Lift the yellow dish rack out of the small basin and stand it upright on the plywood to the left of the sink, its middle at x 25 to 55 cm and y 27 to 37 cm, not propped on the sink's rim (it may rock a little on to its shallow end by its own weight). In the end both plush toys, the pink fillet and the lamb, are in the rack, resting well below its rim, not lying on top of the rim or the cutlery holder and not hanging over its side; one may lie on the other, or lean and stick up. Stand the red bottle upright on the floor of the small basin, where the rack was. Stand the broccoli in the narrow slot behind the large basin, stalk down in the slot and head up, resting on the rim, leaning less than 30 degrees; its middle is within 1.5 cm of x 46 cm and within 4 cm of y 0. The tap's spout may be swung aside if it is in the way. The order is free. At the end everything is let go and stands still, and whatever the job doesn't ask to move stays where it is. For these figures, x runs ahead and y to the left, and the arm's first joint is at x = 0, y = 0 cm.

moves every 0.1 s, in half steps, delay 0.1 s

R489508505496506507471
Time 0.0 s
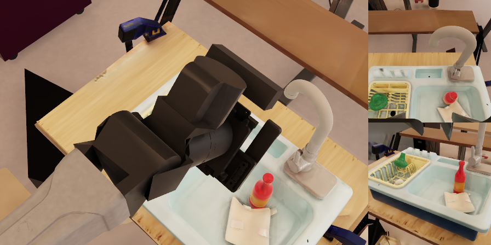C559 R520639325548568555574503433074

R478518510493514514471
R463530518488522526483
R450548523482526536500
R443558529477528541500
R439560534474528544500
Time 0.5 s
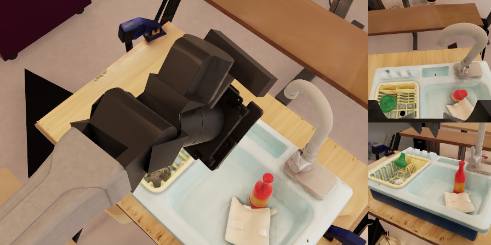C559 R514640331544575550568508427044

R446550524478524537500
R447546526478522535500
R443546527476522535500
R451540525477520531500
R450542531479516530500
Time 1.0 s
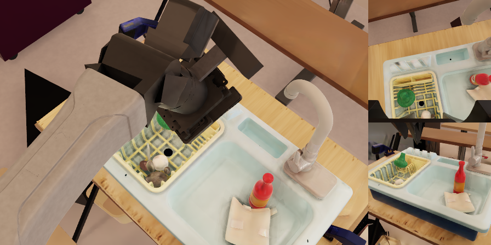C559 R506646341534585540559514421044

R453542526478516528500
R457538532480514526500
R466532519482510519500
R468532510484508519500
R471528507486508516500
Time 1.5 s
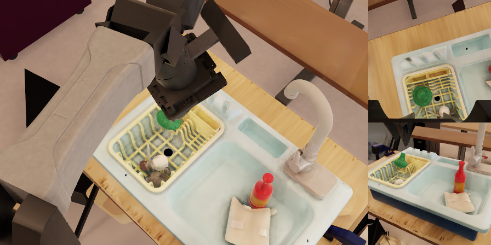C559 R500650349525591532552515416044

R472528513486506516500
R472528513487504516500
R475528508487504514500
R476526504487504514500
R479524505487504514500
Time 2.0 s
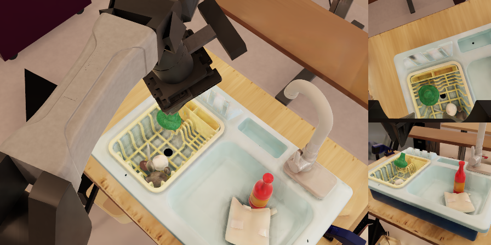C559 R498652353522593528549515414044

R479526507487504514500
R478526504488502511500
R479526499488502509500
R482522494490500509500
R486520493490500509500
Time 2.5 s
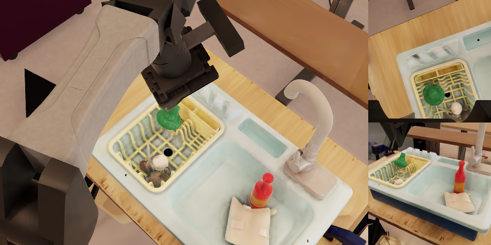C559 R496653355519594527547515413044

R488520493489500507500
R490520492489500507500
R490522494489500507500
R490518494491500506500
R493512496495500503500
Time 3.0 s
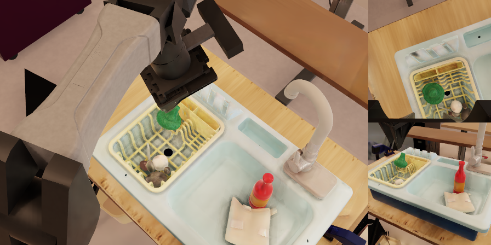C559 R495656354517596523547513413044

R495502497
hold
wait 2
R505500495498504509500
R508502492495508520500
R517508494491514529500
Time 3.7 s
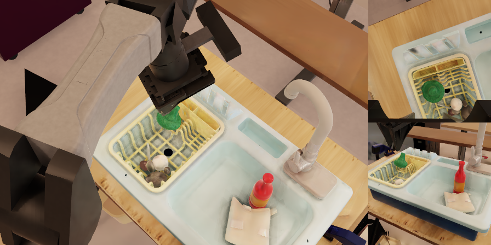C559 R494656354514596522547513413044

R526518495487518536500
R530528496487518536500
R526530497488516534500
R518524499491512529500
R510512499495508520500
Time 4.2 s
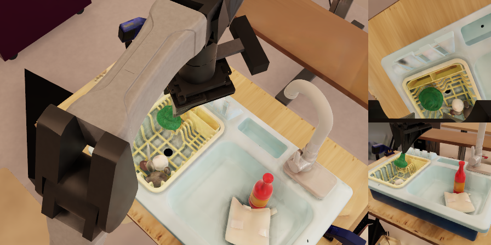C559 R500661355496599515534516407044

R503512497497506513500
R501514496498504509500
R505520497497504505500
R507526496
R509532496497504503500
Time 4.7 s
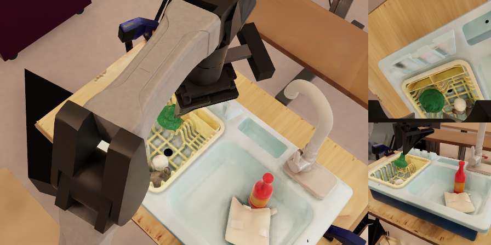C559 R500661355491599515531517407044

R512534497
R515530502
R516522504
R516514504
R515514502
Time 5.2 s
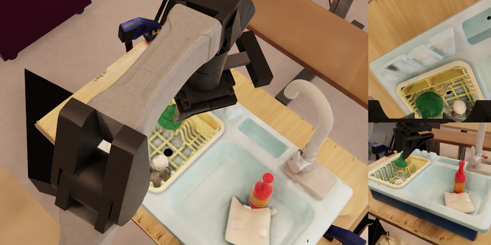C559 R499665355490599513531515406044

R515514500
R512514499
R512510499
R506506500
R503502503
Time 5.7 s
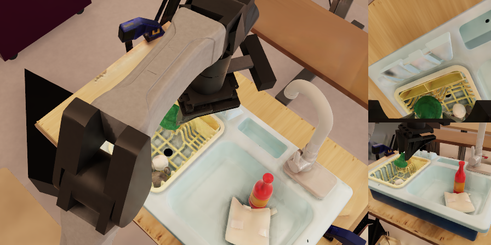C559 R501666355491599513530516406044

hold
hold
hold
R498502500499500502495
R498500500499500502495
R498498500500500500495
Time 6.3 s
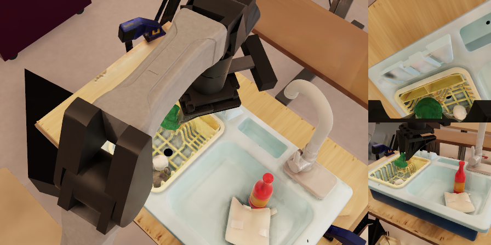C559 R501667355490599514529516406039

R500494500500500500495
R500492500502500500495
R500492500502500500495
R500494498500500500495
R500494498500500500495
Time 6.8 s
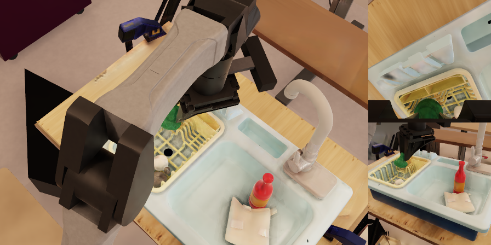C559 R501667355490599513529516406022

R500494498500500500495
R500496498500500500495
R500498498500500500495
R501498498500500498495
R501498498500500498495
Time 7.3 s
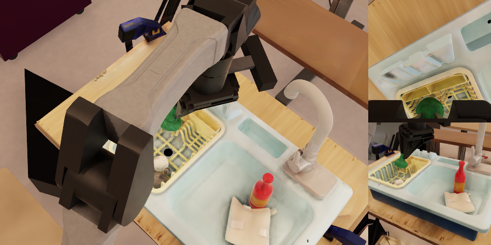C559 R501667355490599513529516406018

R500498498500500498495
R501498498500500498508
hold
hold
hold
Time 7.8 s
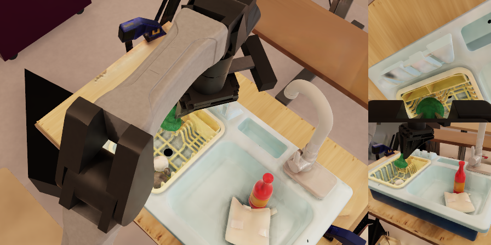C559 R501667355490599514529516406017

R500482502505496488500
R501464506509492479500
R508442516518492466500
R513428528526492456500
R503434543531492453500
R497446552533492452500
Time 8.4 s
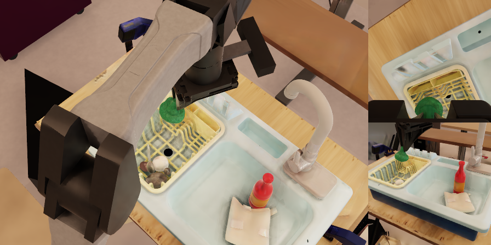C559 R502657357507597522536519408016

R481472563531492453500
R473486573531494453500
R466494577533494450500
R463490582537494449500
R466484583539494449500
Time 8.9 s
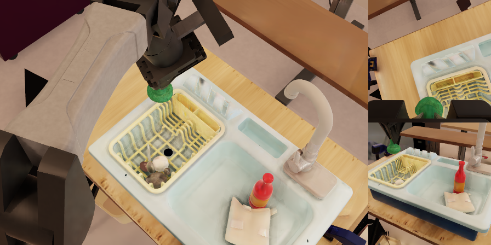C559 R492655365530588537550519415016

R468476587540496448500
R468472587543496450500
R466470585543496450500
R467470581543494452500
R468468578545494451500
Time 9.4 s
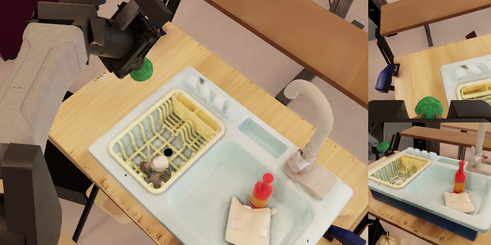C559 R481655378549568554561517423016

R474480567544492454500
R476488558544492454500
R482498544541492457500
R484502535539492459500
R493504529538494463500
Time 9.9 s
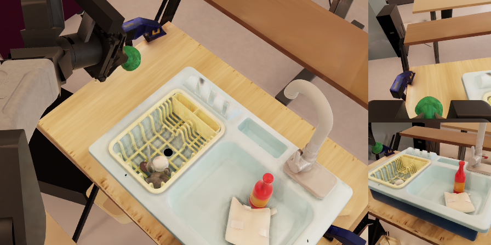C559 R475661385559544568571512431016

R496510524537494466500
R497518519533494467500
R496530516529494468500
R492538510525494469500
R493534506525494469500
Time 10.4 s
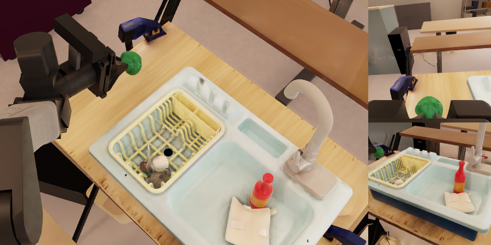C559 R474669385562522575576507436016

R487538497518496475500
R484546486512498481500
R481544482507498486500
R475538475506498490500
R472532472504498493500
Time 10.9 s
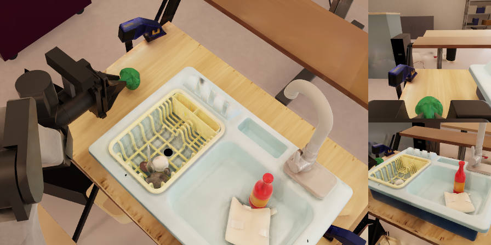C559 R471679383562513577578501437016

R470526471503498495500
R478522479
R482524480
R485526481
R484530479
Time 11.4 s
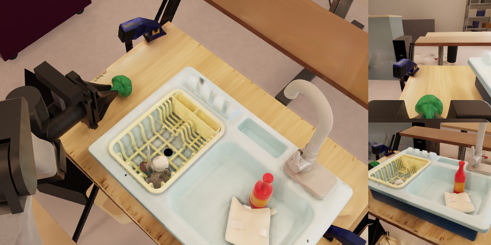C559 R467681379562509578578502438016

R482532480495498495500
R484532479495498495500
R484532479495498495500
R485530481495498495500
R487528483495498497500
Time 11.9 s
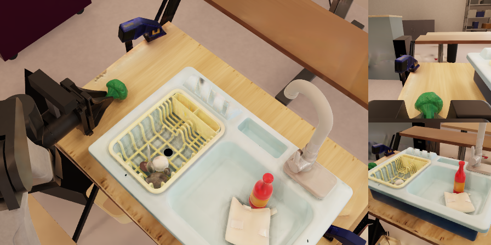C559 R464683377562509578578501438016

R492524485495498497500
R495520489495498497500
R496518491
R496518491
R496518491
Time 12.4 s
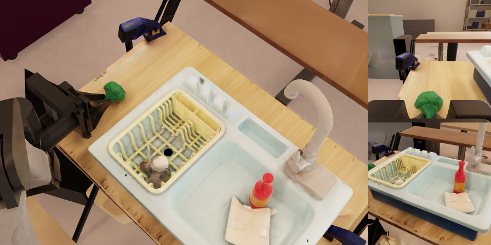C559 R464684376562509578579501438016

R496516493
R499512494
R501506498
R501506498
R501506498
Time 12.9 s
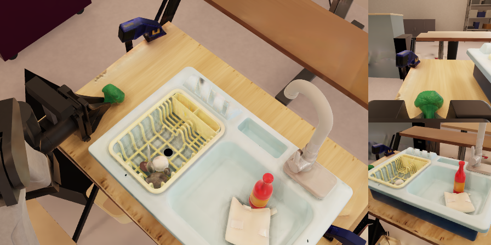C559 R463685375561509579579500439016

R501506498
R500506498
R500506498
R500506498
R502504500
R500504500
R500504500
R500504500
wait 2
R500502500498500499540
R500504500498500500540
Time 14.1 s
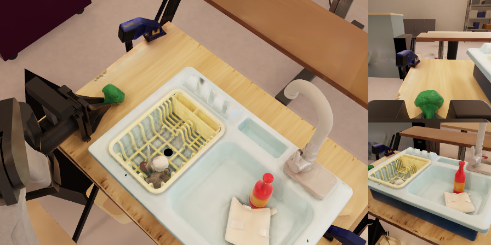C559 R463686375561510578579499439022

R500498500500500500536
R499488504505500503514
R497486505507498502500
R497486505507498502500
R497488505505498503500
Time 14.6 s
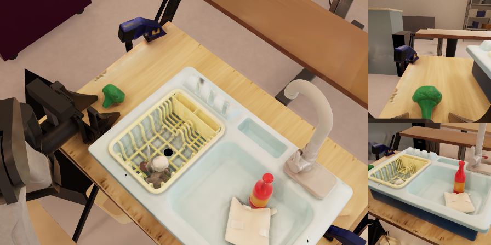C559 R464688374562511578579496438063

R497488505505498503500
R497494497495498505500
R495500489485498508500
R491494482479498514500
R488488478473498517500
R488484478472496520500
R491484480470496520500
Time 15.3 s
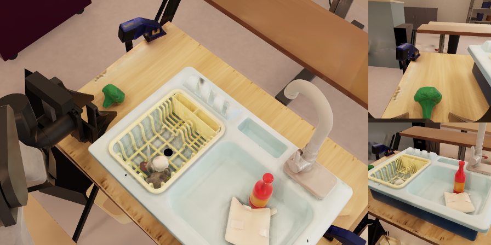C559 R462684373559521578580496441063

R491488488469496522500
R491488490467496523500
R498488490463498526500
R501488489461498526500
R501490489458496529500
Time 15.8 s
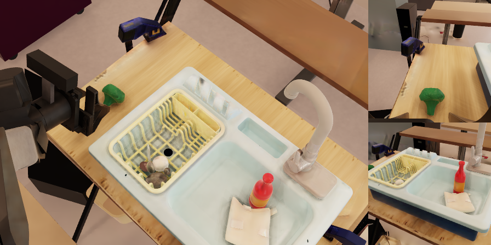C559 R460679373551543574583498444063

R501490487456496530500
R500490485454494530500
R498490484454494530500
R497494482454494530500
R497502482450494531500
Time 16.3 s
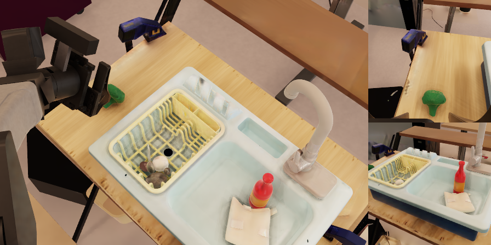C559 R461674375540564566585501447063

R497514480448494530500
R498518476446494530500
R496520470458496521500
R496518470470496514500
R494518470479498507500
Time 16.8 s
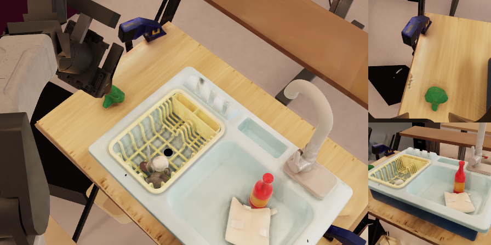C559 R461673376525583549586503450063

R498514484486500503500
R503508495492502502500
R504504501
R505502503
R505500503
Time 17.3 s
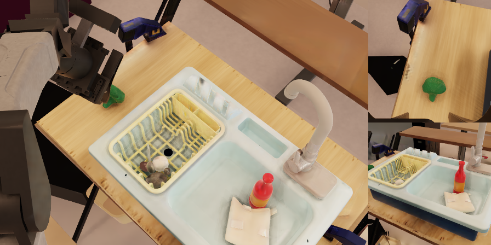C559 R460674373523587544587502450063

R505500503
R503500503
hold
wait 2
R501506496491502504500
R501514489482504511500
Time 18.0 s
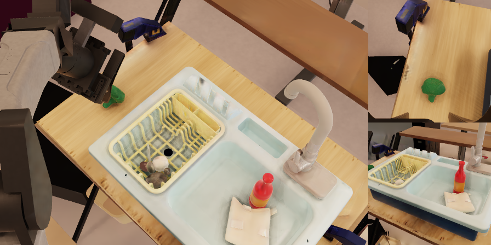C559 R460675373524587543586502449063

R508520490471506518500
R513526484462510522500
R517528496461512524500
R519528503463512524500
R516530506471510522500
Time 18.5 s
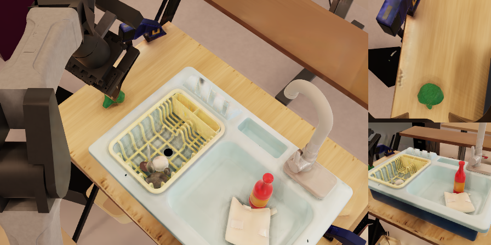C559 R465679378516595527582503442063

R511528503476508519500
R504524499481506515500
R500518500486502510500
R495518497489500507500
R494520491493500504500
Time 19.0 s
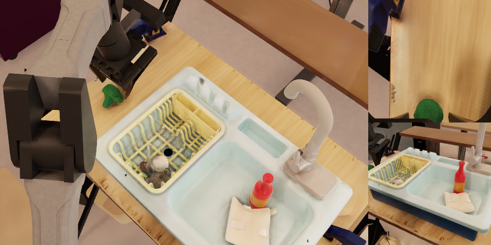C559 R469683381510598517578503438063

R496522491495500503500
R498524492
R498530492
R499532496
R500528500
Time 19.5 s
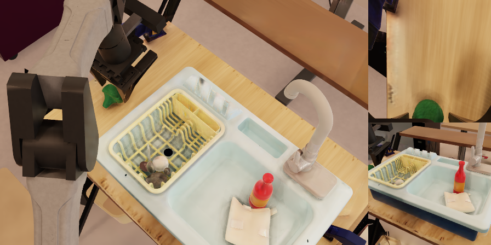C559 R468686380509599515578502438063

R500522502
R500520502
R500518500
R498516500
R498516500
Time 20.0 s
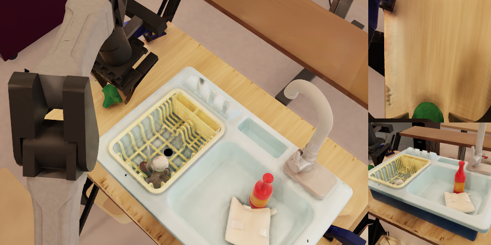C559 R469687380509599515578503438063

R498516499
R498514499
R500510498
hold
hold
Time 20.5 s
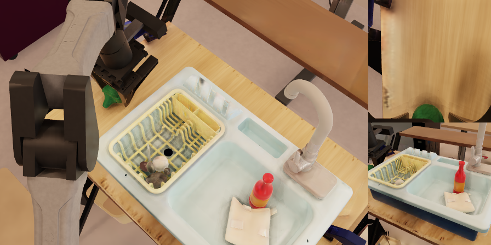C559 R468689380508599514578503438063

hold
hold
hold
R500498500498500500495
R500498500498500500495
R500498500498500500490
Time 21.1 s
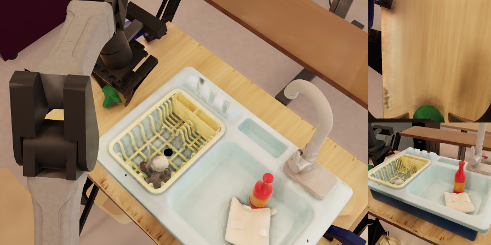C559 R468690380508599514578503438054

R500494500500500500490
R500490502500500500490
R500490502502500500490
R500492502502500500495
R500498498500500500490
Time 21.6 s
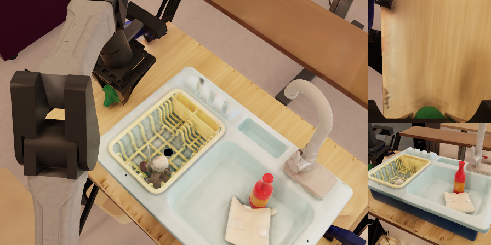C559 R468689380508599514578503438048

R500498498500500500495
R500498498500500500495
R503468495504506491495
R506438492510512481505
R510394491518518475500
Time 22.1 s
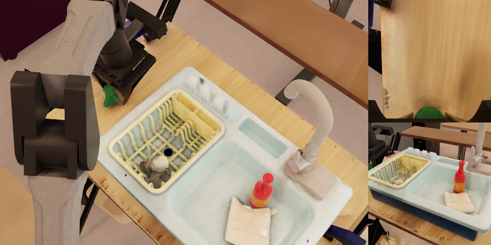C559 R469689380510599514577501436048

R515352492527522468500
R518336508539520465500
R521344519545518466500
R545378515545516466500
R567408505541518467500
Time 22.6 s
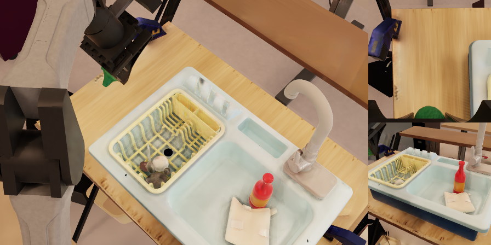C559 R473664380529591530570501429048

R568438499534516471500
R577454495530516472500
R588462490529516470500
R594464482529516468500
R572460492524510473500
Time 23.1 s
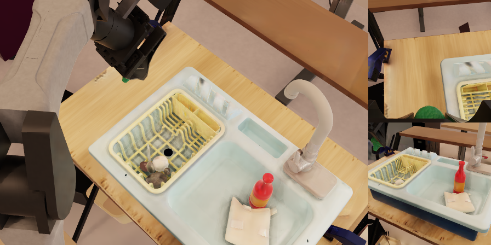C559 R486660374545582536564499423048

R571454496526508473500
R575454493528508472500
R585460476527512470500
R570460484523510476500
R574454489526510473500
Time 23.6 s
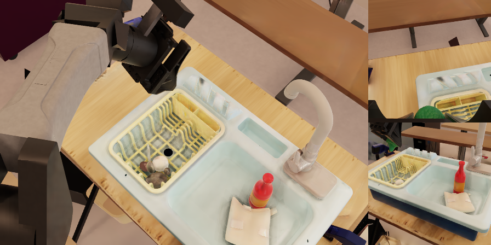C559 R498658369556573539559499419048

R574454489527510470500
R583458477527510468500
R570458482522510474500
R573454486524510473500
R572454484526508471500
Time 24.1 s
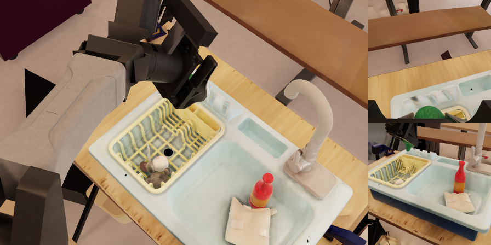C559 R511656363567562541553499415048

R578460474525508469500
R588466465524508471500
R589468469522504472500
R584472474520500474500
R577478476517498479500
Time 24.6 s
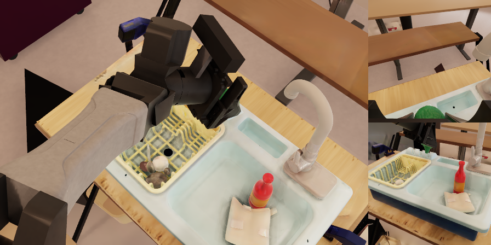C559 R528657354577549541547500412048

R573482477514498482500
R570486474513500484500
R550486485511498487500
R530506488506498492500
R513522495503498495500
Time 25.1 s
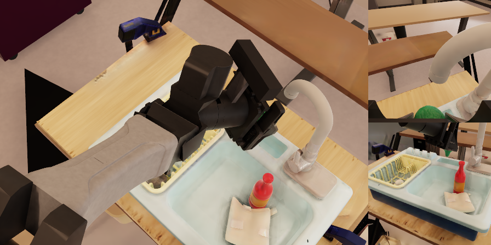C559 R541657347581543540544501410048

R509534494
R508538490
R506534492
R502526500
R499520504501498496500
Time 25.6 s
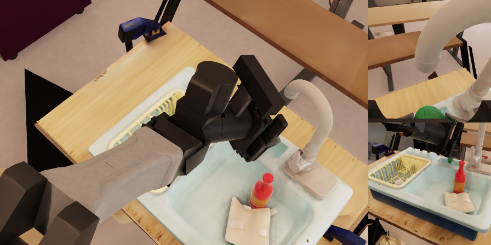C559 R542664345581543540544501410048

R497518505
R497520503
R495522503
R495522503
R495514503
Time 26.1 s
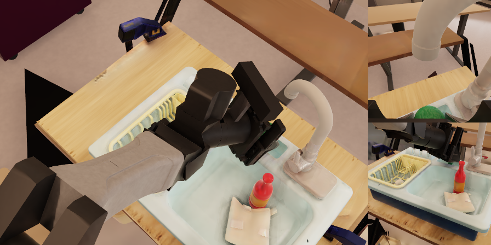C559 R542667345581543540544501410048

R497508503
R497504503
R496506501
R498506500
R498506500
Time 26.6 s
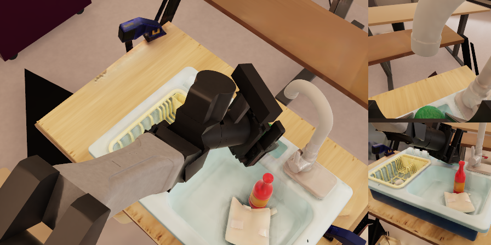C559 R542667345581542540544501410048

R498506500
hold
hold
hold
hold
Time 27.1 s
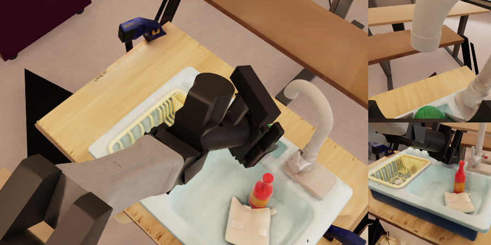C559 R542668345582541540544501410048

hold
R498500500499500502520
R500502498499500502520
R500502498499500502514
hold
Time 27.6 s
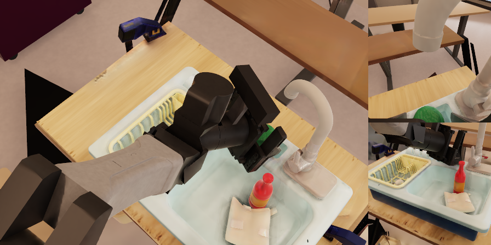C559 R542668345582541540544500410069

hold
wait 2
R489502490493500506500
R479502483486498512500
R465488476480496520500
R451474469478492526500
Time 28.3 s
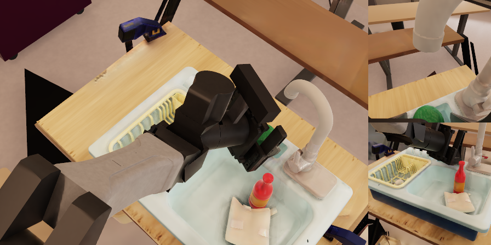C559 R542668345581544539544499410068

R435466480477486531500
R427456496483482531500
R417464507484480535500
R408480505483480537500
R405492500479480540500
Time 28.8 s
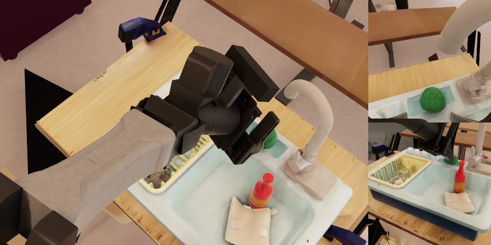C559 R531663344568563538552494415068

R404496496478480543500
R407498499478480543500
R407504501476480543500
R408510503474480544500
R408512503474480544500
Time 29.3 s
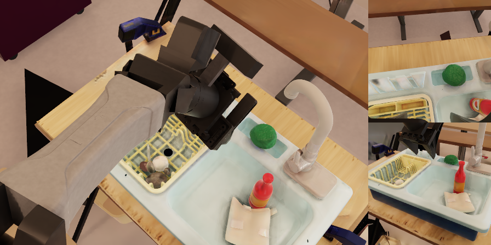C559 R514662346544583534565496424068

R422514518483482537500
R434518533489484530500
R456532530495490522500
R475540523498494515500
R489540515500498508500
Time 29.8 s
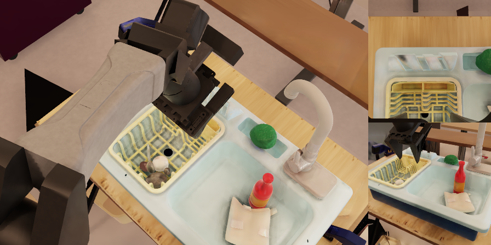C559 R504667350526592528573500431068

R495528512
R499530511
R502528514507502502500
R504526516506502500500
R504524517506502500500
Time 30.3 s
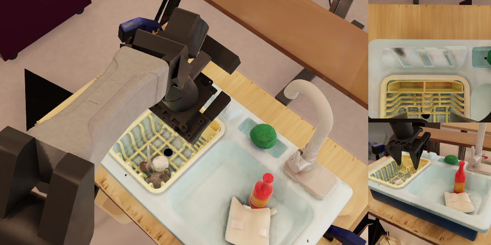C559 R503673350523594525573500432068

R506524517508502500500
R506524515508502500500
R506524515506502500500
R504518517506502500500
R504512517508502500500
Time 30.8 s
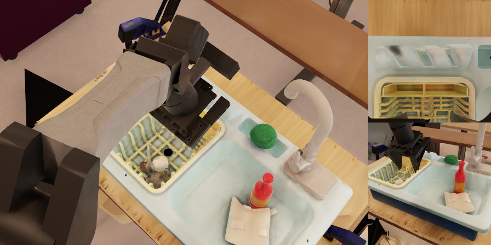C559 R503676350523594525573500432068

R504508516508502500500
R504504516508502500500
R503504514508502500500
R503504514508502500500
R503504512506500500500
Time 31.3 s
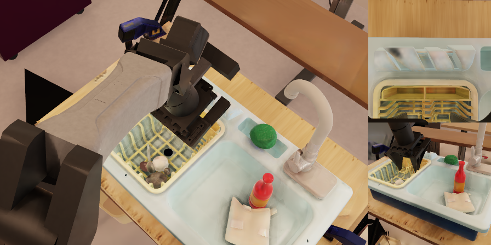C559 R503677351523594526573501432068

R502500508
R501498506
hold
hold
hold
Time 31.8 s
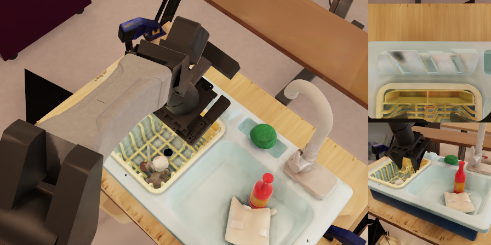C559 R503677352523593528573502432068

hold
R500500498500500500460
R500500498500500500460
R500500498500500500460
R500500498500500500468
R500500498500500500482
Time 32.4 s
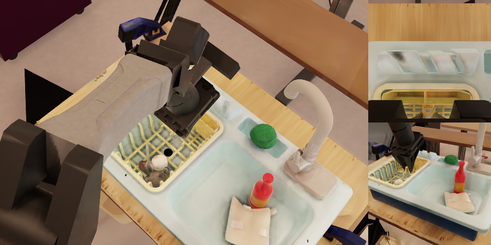C559 R503677352523593528573502432018

R500500498500500500483
R500500498500500500483
R500500498500500500483
R493472481493500504490
R487444464485500506490
R485404473487506505490
R485372483492510502490
R468392510496510501490
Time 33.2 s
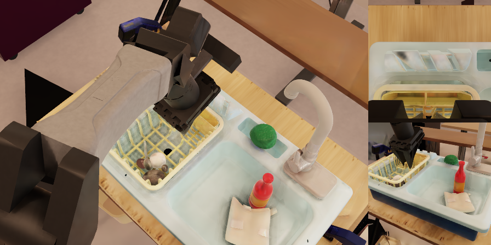C559 R503670351522594526573502431018

R454428530498506500490
R442464540496504501490
R433492544492502502490
R435500545490504501490
R441496544491504498490
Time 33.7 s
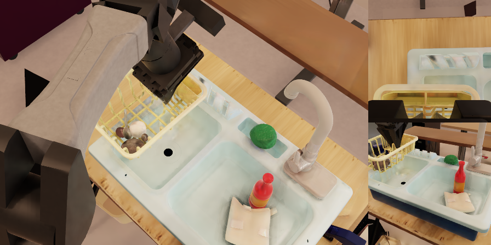C559 R492659361521594527572503431018

R440490548495504497490
R440488548495504497490
R443490543495504497490
R449490552499504496490
R457492557505504495490
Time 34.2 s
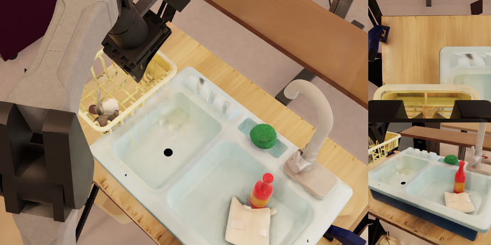C559 R480659373521594526573503432018

R464490561509504496490
R468506562513500495490
R473524563514498497490
R479528555513498495490
R490552540509500496490
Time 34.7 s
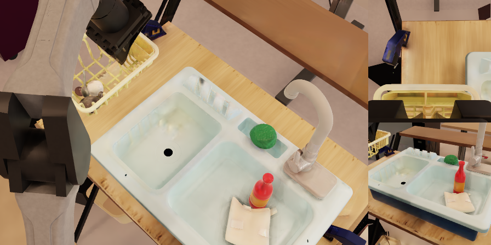C559 R473660383521592532574506433018

R495572522
R499572511501502496490
R500548508505502497490
R501518518511500495490
R500516515511500495490
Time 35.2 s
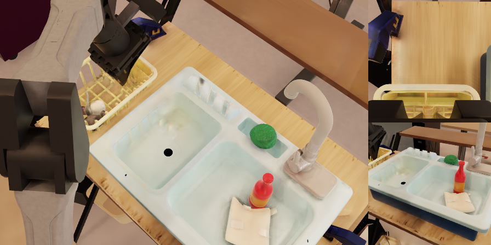C559 R472678382521594526574502433018

R500510508507500496490
R501502510509500496490
R501494512509500496490
R502486514509500496490
R502484514509500496490
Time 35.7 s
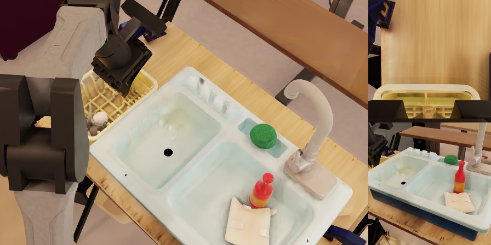C559 R472686381521595524574501432018

R502486514509500496490
R501492512509500496490
R501496512507500496490
R501502512507500496490
R501500512505500497490
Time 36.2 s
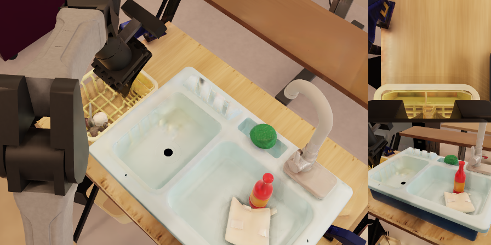C559 R472686381521594526574502432018

R501500512505500497490
R501500512505500497490
R501500512505500497490
R501500512505500497490
R501500510505500497490
R501500512505500497490
R501500510
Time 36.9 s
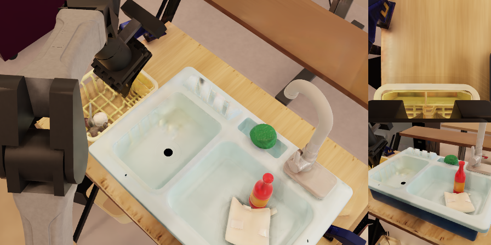C559 R472686381521594526574502433018

R501500510
R501500510
R500500508
R499500504
R497500497
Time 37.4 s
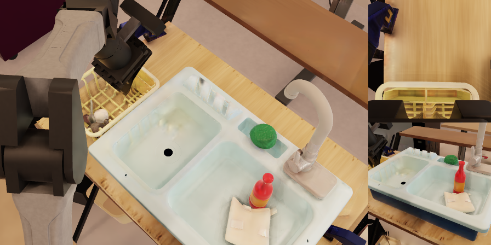C559 R473686383523593530574503433018

R496500493
R495502489494500501490
R497502488494500501490
R497502488494500501539
R497502488494500501539
R498500490494500501536
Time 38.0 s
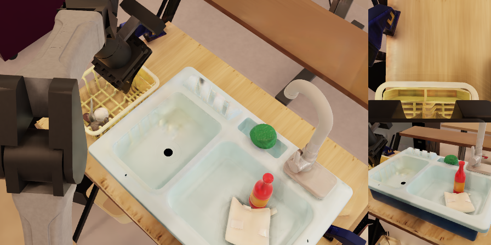C559 R472686383523593529574503432042

R497500495496500501514
hold
R499498504
R499498504
R501498504
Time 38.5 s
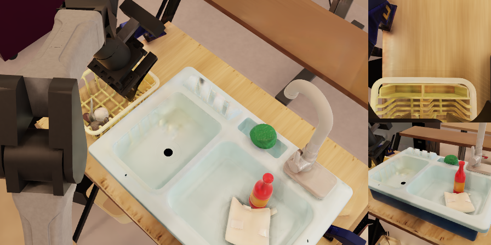C559 R472686382523593527574502432056

hold
R494470483496500501500
R488444460488502501500
R484402463496500499500
R485366473505500497500
R515358469518500491500
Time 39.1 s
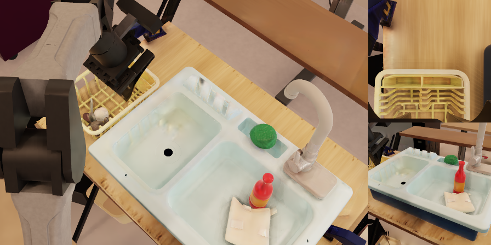C559 R470679379522595523574499433056

R546356463530502486500
R570394441527504483500
R584438431520506482500
R590474432514506482500
R566490460509504485500
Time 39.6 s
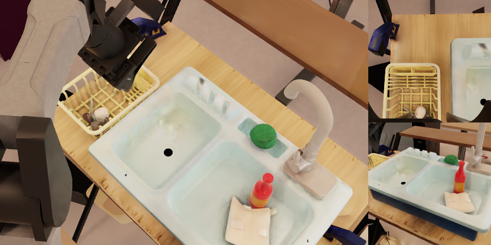C559 R477662368527590533572504431056

R561484464513502484500
R560474462516500483500
R570470441516500483500
R565466455516502483500
R566468458516502483500
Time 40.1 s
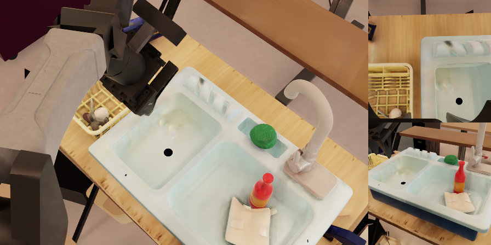C559 R487662357532588535570502429056

R565474455516500483500
R569480439514500482500
R558480452513502484500
R557476457515500486500
R559478456515498486500
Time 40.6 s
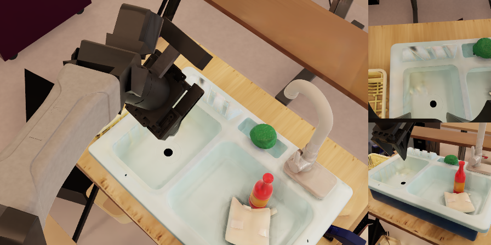C559 R497660348539584538568502427056

R563482440514498484500
R552482454511500487500
R549480457513496486500
R552482454513494486500
R558486438513494486500
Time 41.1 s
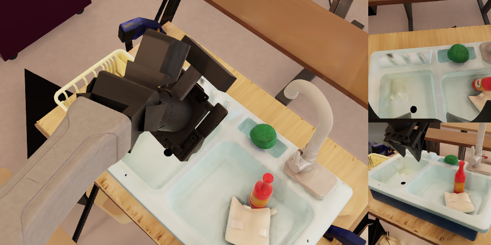C559 R506659339543580541567502426056

R566486427511500485500
R564488434509498487500
R557492440507496488500
R544494456506496490500
R537496460504496491500
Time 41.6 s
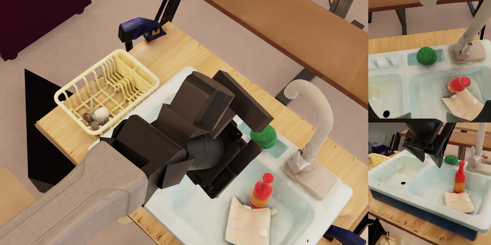C559 R518658325548577542563502423056

R531494467504496493500
R532494465504498493500
R528494466502500491500
R522494472502498491500
R517496477502498493500
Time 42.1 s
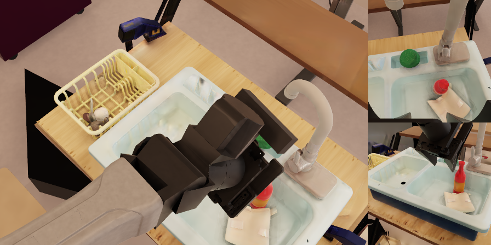C559 R525659318549577541562503422056

R517496477502498493500
R517496479502500493500
R515496480502500493500
R515498480500500494500
R514498482500500494500
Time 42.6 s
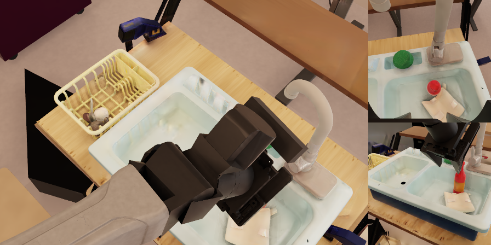C559 R527658316549577541562503421056

R509498485500498494500
R506498490500498494500
R506498492500498494500
R506498490500498494500
R506498490500498494500
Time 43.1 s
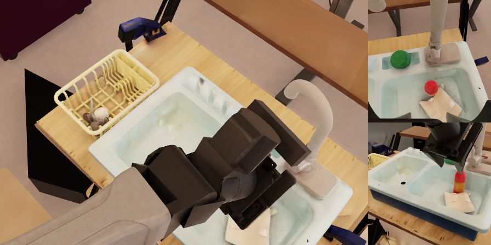C559 R528658315549577541562503421056

R504498493500500494500
R501496496
R501492498
R502494500
hold
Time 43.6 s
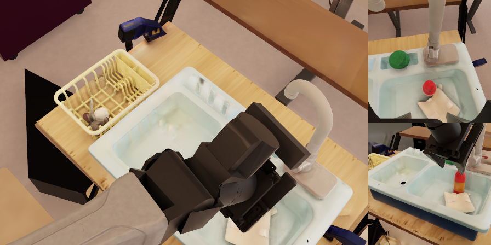C559 R529658314551575542562502422056

hold
R498504499
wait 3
R518514514503500497500
R538526527505500495500
R544544534
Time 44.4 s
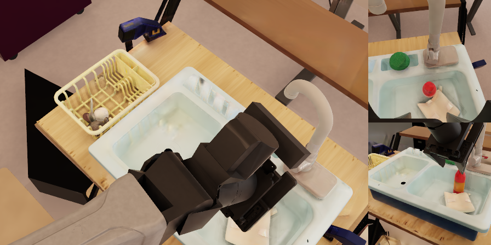C559 R530659315552574543563502422056

R541554531500500500500
R531552525
R526540520
R523530519500500500500
R520526515
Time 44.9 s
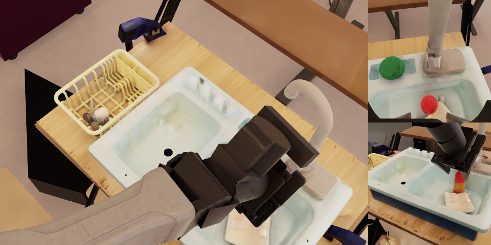C559 R535668319551574543562502422056

R518524514
R518520514
R516518514
R516520513
R513520511
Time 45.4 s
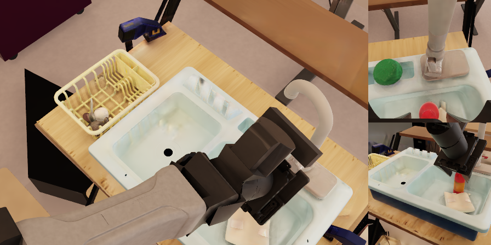C559 R537671321551574543562502422056

R510516508
R508514506
R505512505
R503512503
R503514503
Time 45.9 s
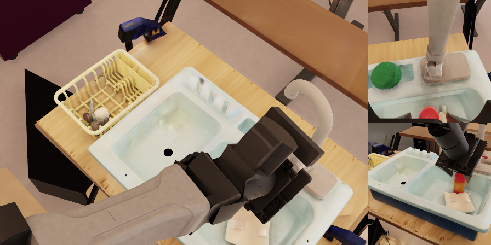C559 R538671321552574543563502422056

R503514503
R502512501
R502504501
hold
R502496501
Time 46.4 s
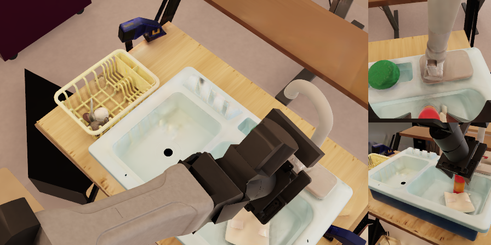C559 R538674321551575542562502422056

R502496501
R502496501
R502496501
R502496501
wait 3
R500496502500500502495
R500498502500500502495
R500498502500500500490
R498500500499500502490
R498502499499500502495
R498502499499500502490
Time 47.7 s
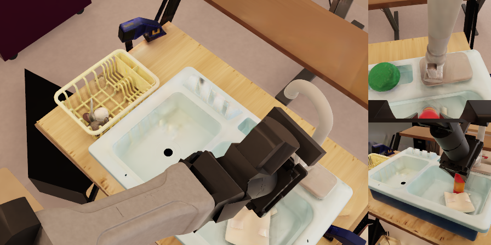C559 R539673322551574543562502422040

R495504497499500502490
R495504497499500502490
R495504497499500502490
R495504497499500502495
R495504497499500502490
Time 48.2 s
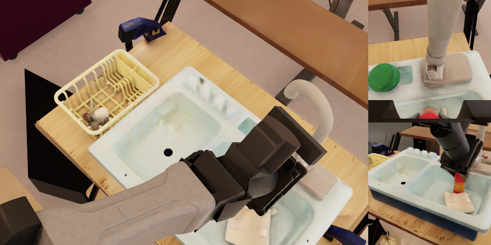C559 R539673322551574543562502422028

R495504497499500502495
R495504497499500502495
R482482488494500508495
R469460477489500515505
R477420483492502510500
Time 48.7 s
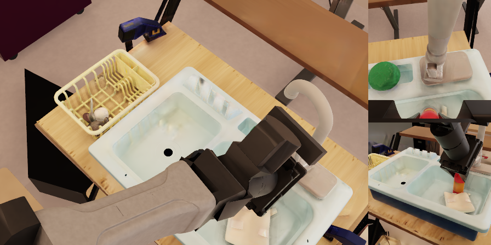C559 R538672321549577541562502422027

R491384496500504500500
R484388525506500492500
R470408545510496489500
R457442550508494492500
R445470553505492495500
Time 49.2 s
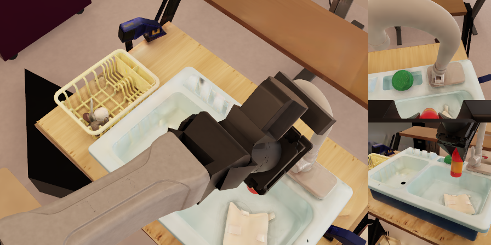C559 R534655327548577542565502424027

R445478551505492495500
R446478555507492494500
R445476559507492494500
R445474559509492494500
R447474559509492494500
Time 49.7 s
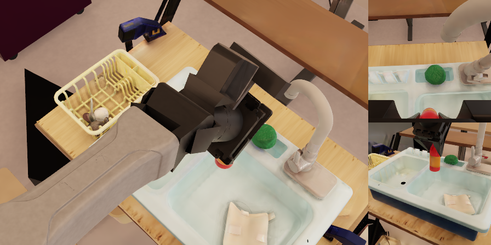C559 R522656337543578545571502430027

R451472566511492493500
R457470573514492490500
R460472578514492490500
R465502575515492492500
R471524573515492492500
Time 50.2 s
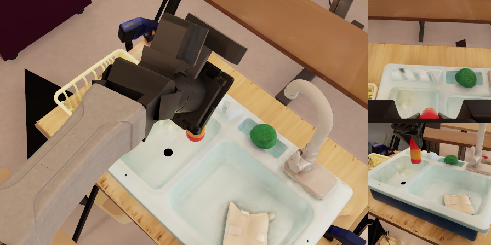C559 R509654350539576552578502438027

R484528558515494492500
R492546533509498496500
R500550515505502497500
R504548507506502499500
R504542507506502499500
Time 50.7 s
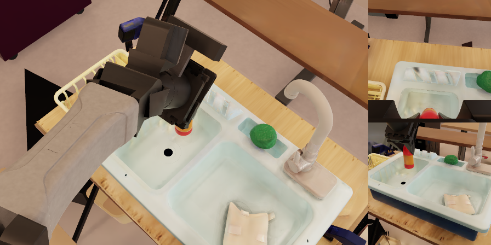C559 R505662354538576553580502441027

R505532511505502497500
R505526513507502496500
R505516513507502496500
R505514511507502496500
R505514513508502498500
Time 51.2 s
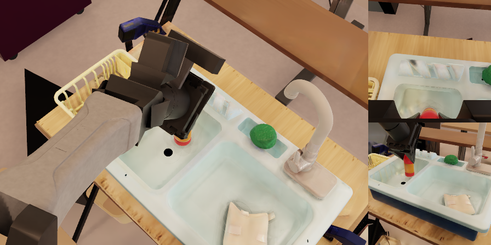C559 R505668353537577552580501440027

R505518511508502498500
R504522509506502499500
R504524509506502499500
R505516511505500497500
R505510511507500496500
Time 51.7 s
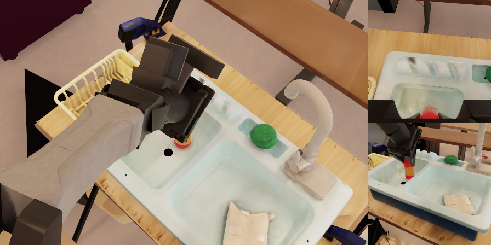C559 R505671353537578551580501440027

R505504511507500496500
R504504509507500496500
R504504507505500497500
R504504507506500499500
R501504506
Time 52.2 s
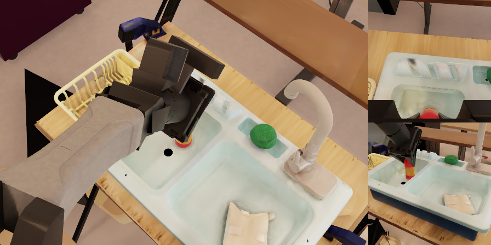C559 R505671354538576553580501440027

R501504504
R498504500
R498504499
R497504497
R497504497
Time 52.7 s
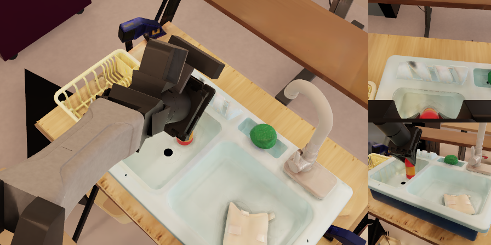C559 R506671355539575554580502440027

R497504497
R497504497
R497504497
R497504497
R497504497498500500540
R497504497498500500540
R500500498500502500536
R501492504502500500515
R503490505
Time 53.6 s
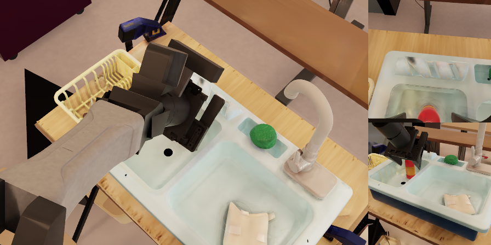C559 R505673354538576553580502440072

R503492505
R503492505
R487480483498502500500
R473472457492504502500
R472468454492504502500
R466442439498510500500
R466430422500518500500
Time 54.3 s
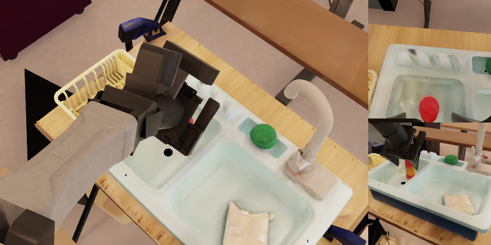C559 R502670350537578551580502440072

R490440414499532502500
R519460413497542505500
R543488417492550508500
R556500420490554509500
R560494427492554508500
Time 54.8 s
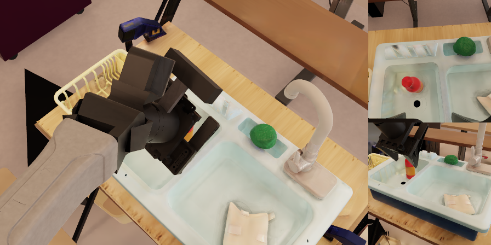C559 R502662336543579543566504425072

R560486435495552505500
R559486440495552505500
R557492440495552505500
R554498443496552507500
R551500448495552505500
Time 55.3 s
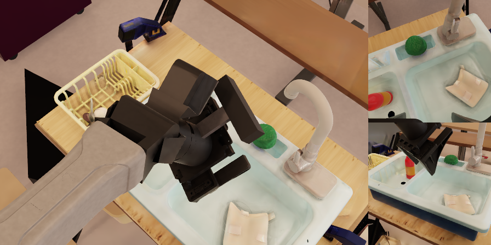C559 R515662322550584522535504407072

R548502455497552505500
R545502459497552505500
R541506460499552504500
R539506465499550504500
R527502475499538502500
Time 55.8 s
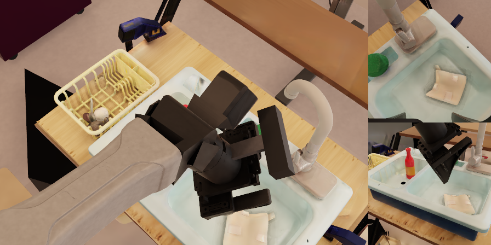C559 R522664315549587507508503400072

R524502479500534502500
R522502482500534500500
R524504481500534500500
R521502484500526500500
R519500485500522500500
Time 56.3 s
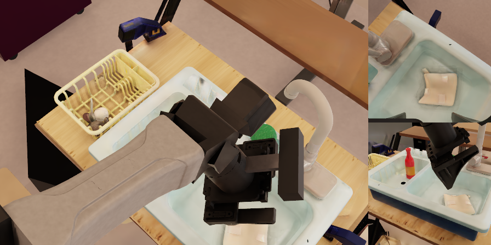C559 R525667311546589496486503401072

R519498485500522498500
R523500486500524498500
R523502486500526498500
R521500486500522498500
R516496490500516498500
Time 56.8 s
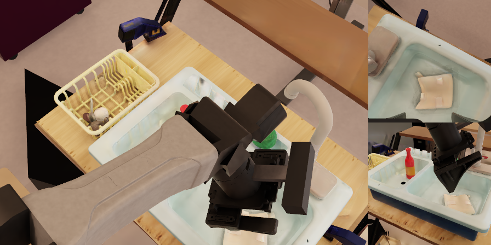C559 R527668309543590490474502404072

R515492494499510496500
R513492495499506496500
R513492495499504496500
R511492495
R511494495
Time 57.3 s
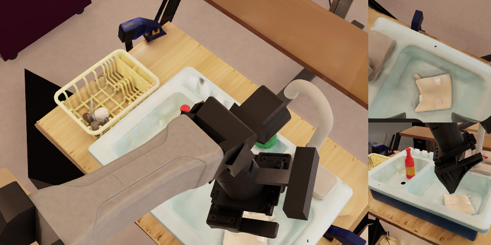C559 R528668309543590489471502404073

R508496498
hold
hold
hold
hold
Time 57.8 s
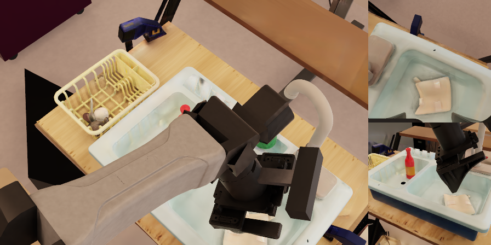C559 R529668308544589488470502405073

R496506501504498509500
R494514501506494517500
R491526498512492530500
R487534497514490540500
R490540494517490543500
R492540494517490543500
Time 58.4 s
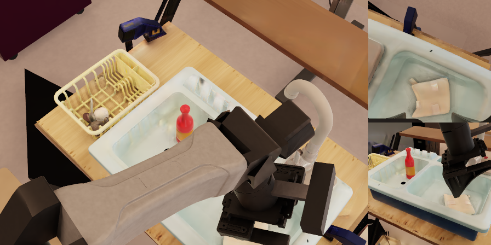C559 R530673306530595492467502406073

R493540498516490537500
R494536501514490530500
R493530506512492522500
R495524505510492516500
R496518507509492510500
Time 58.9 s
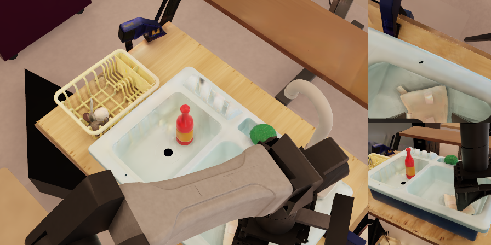C559 R531680303514599496466501406073

R496516507508494506500
R496516509507494502500
R496520509507494502500
R494526508505494503500
R491526504503494503500
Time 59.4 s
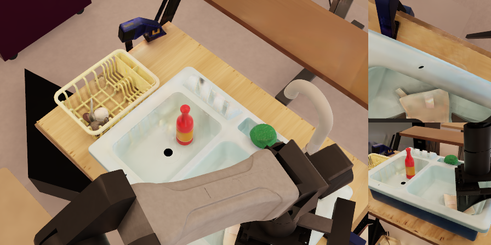C559 R532682303511599498467502406073

R490524502503494503500
R490518502503494503500
R493514504503494503500
R493514504503494503500
R491514504503494503500
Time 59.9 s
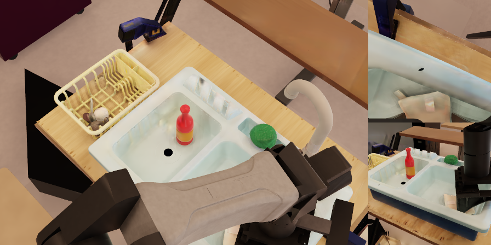C559 R531683303511599498467502406073

R492512502
R494508501
R499502502
hold
hold
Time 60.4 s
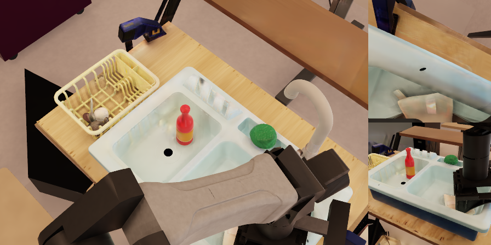C559 R530685304510600499470502405073

hold
R500500500500502500495
R500500500500502500495
R498500500500502500490
R498500500500502500490
R498500500500502500495
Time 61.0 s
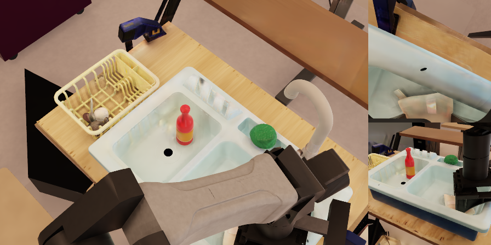C559 R530685304510600500470503405064

R500500500500500500490
R500498500500500500495
R498498500500500500495
R479468497497494505495
R459438494493488512505
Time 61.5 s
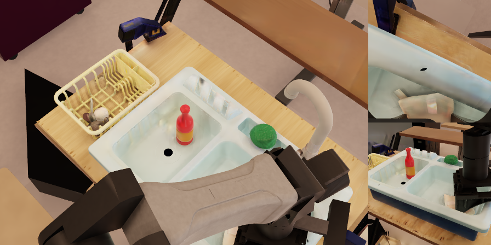C559 R530685304509600500470502405062

R460398504496480507500
R472362520501474498500
R466376544506466490500
R453404558507462488500
R441442552504464493500
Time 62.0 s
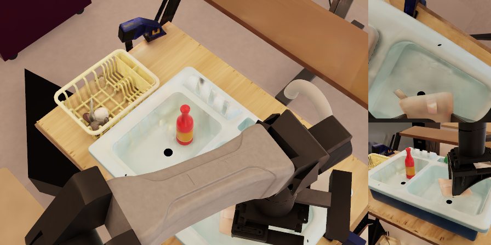C559 R526668310511599501483503401062

R434466550501464496500
R436474547501464496500
R436474547502464493500
R430476549502462493500
R430478549503462495500
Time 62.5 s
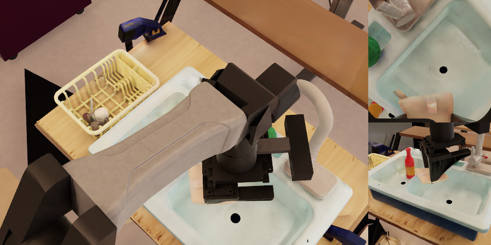C559 R512667322510599504507503400062

R435480545503464495500
R436482547503464495500
R437480551503462495500
R444480549503464495500
R445480553502464493500
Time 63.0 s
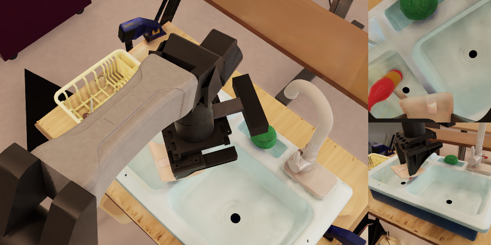C559 R498666333509599507531504405062

R446486557502462493500
R451490550499464496500
R447492551499466496500
R447490553499468496500
R444490554499468494500
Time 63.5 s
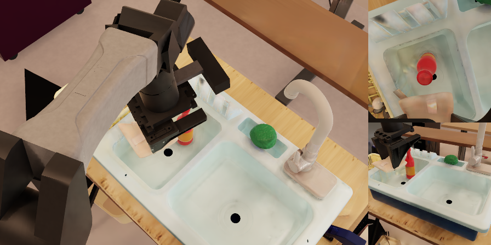C559 R488666344509599510549504413062

R438492557499472494500
R440494557497476495500
R444494556497478495500
R446496557497482497500
R445496558499484496500
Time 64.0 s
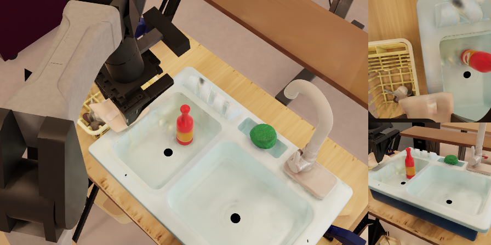C559 R473666359508599512566504425062

R445496559499484496500
R462496537499490496500
R470510537500492498500
R474524536500494498500
R478526543502494500500
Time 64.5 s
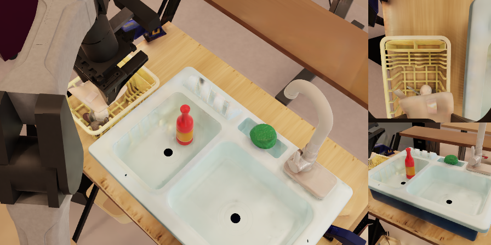C559 R464668369507599513572504431062

R487538528500496500500
R492536517500498502500
R497534511500498502500
R500528506
R500528506499500502500
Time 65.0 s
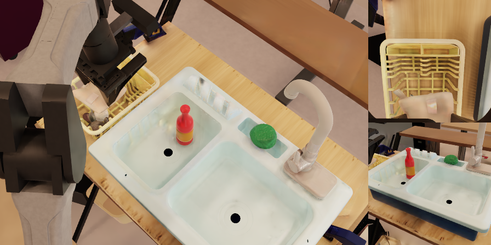C559 R463676371506599511573503432062

R500528506
R497528505
R499528502499498502500
R499524504499498502500
R501522506
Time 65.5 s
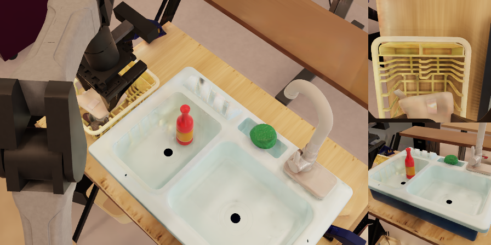C559 R463679371505599510573503432062

R501524504499500502500
R502520501
R503514503
R503508503
R503506503
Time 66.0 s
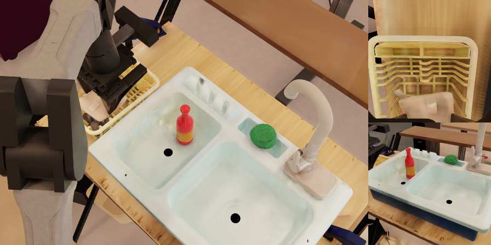C559 R462682371504599509573503432062

R505506503
R505506503
R505504503
R502502501
hold
hold
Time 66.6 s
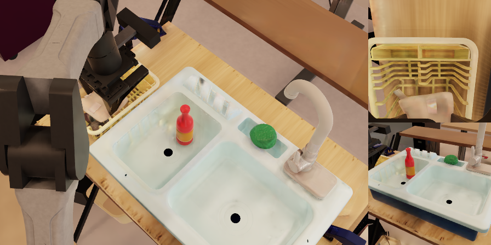C559 R463683371504600509572503431062

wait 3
R500498502500498500514
R500498502500498500513
R500498502500500500509
hold
hold
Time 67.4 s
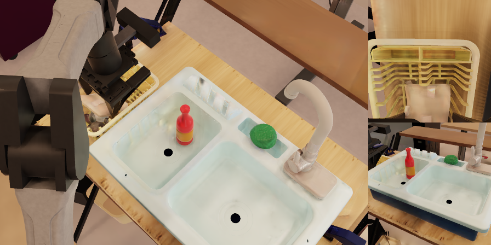C559 R463683371504600509573503432074

hold
hold
hold
R503472497504502491500
R506444499510502481500
R495414495523502476500
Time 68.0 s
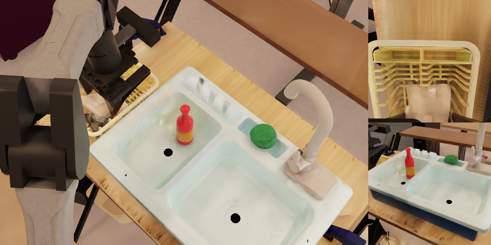C559 R463683372505599509573503432074

R486384493534504471500
R464368472540500469500
R451372461543498468500
R465416470531502478500
R488458486519504485500
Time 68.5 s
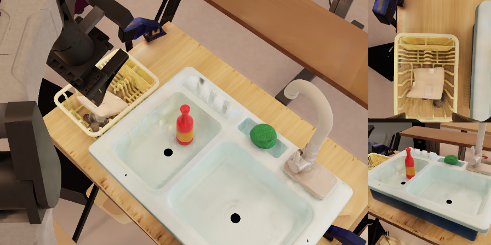C559 R457664366519595525576502435074

R505488505512508491500
R515500502506508492500
R512500499505508495500
R510498499505506497500
R506496500504504499500
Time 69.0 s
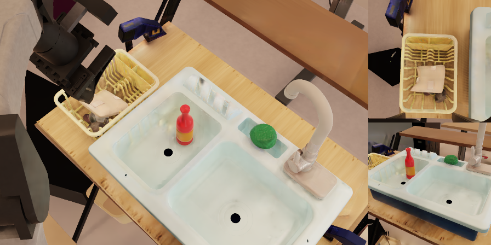C559 R456662366524593529575502434074

R504490501
R502486501
R500486500
R500488500
R500494498
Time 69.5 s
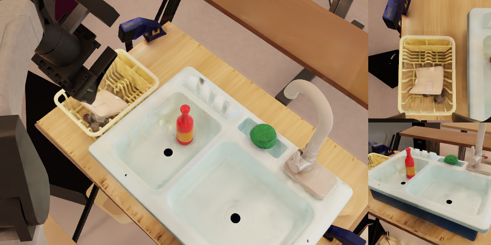C559 R456661366524592531574502433074

hold
hold
hold
hold
hold
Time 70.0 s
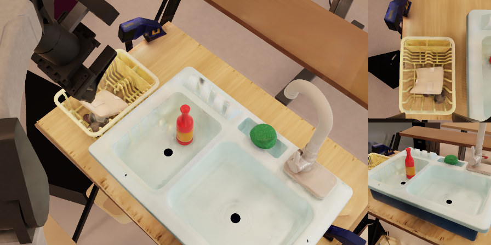C559 R457660366524592531574503433074

hold
hold
hold
hold
hold
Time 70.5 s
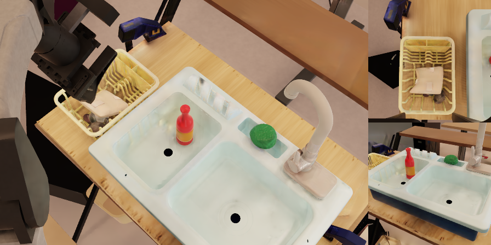C559 R457661366524592531574503433074

hold
hold
hold
hold
hold
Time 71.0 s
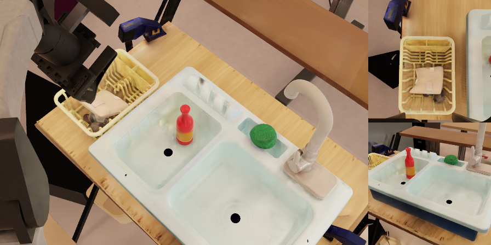C559 R457661366524592531574503433074

done
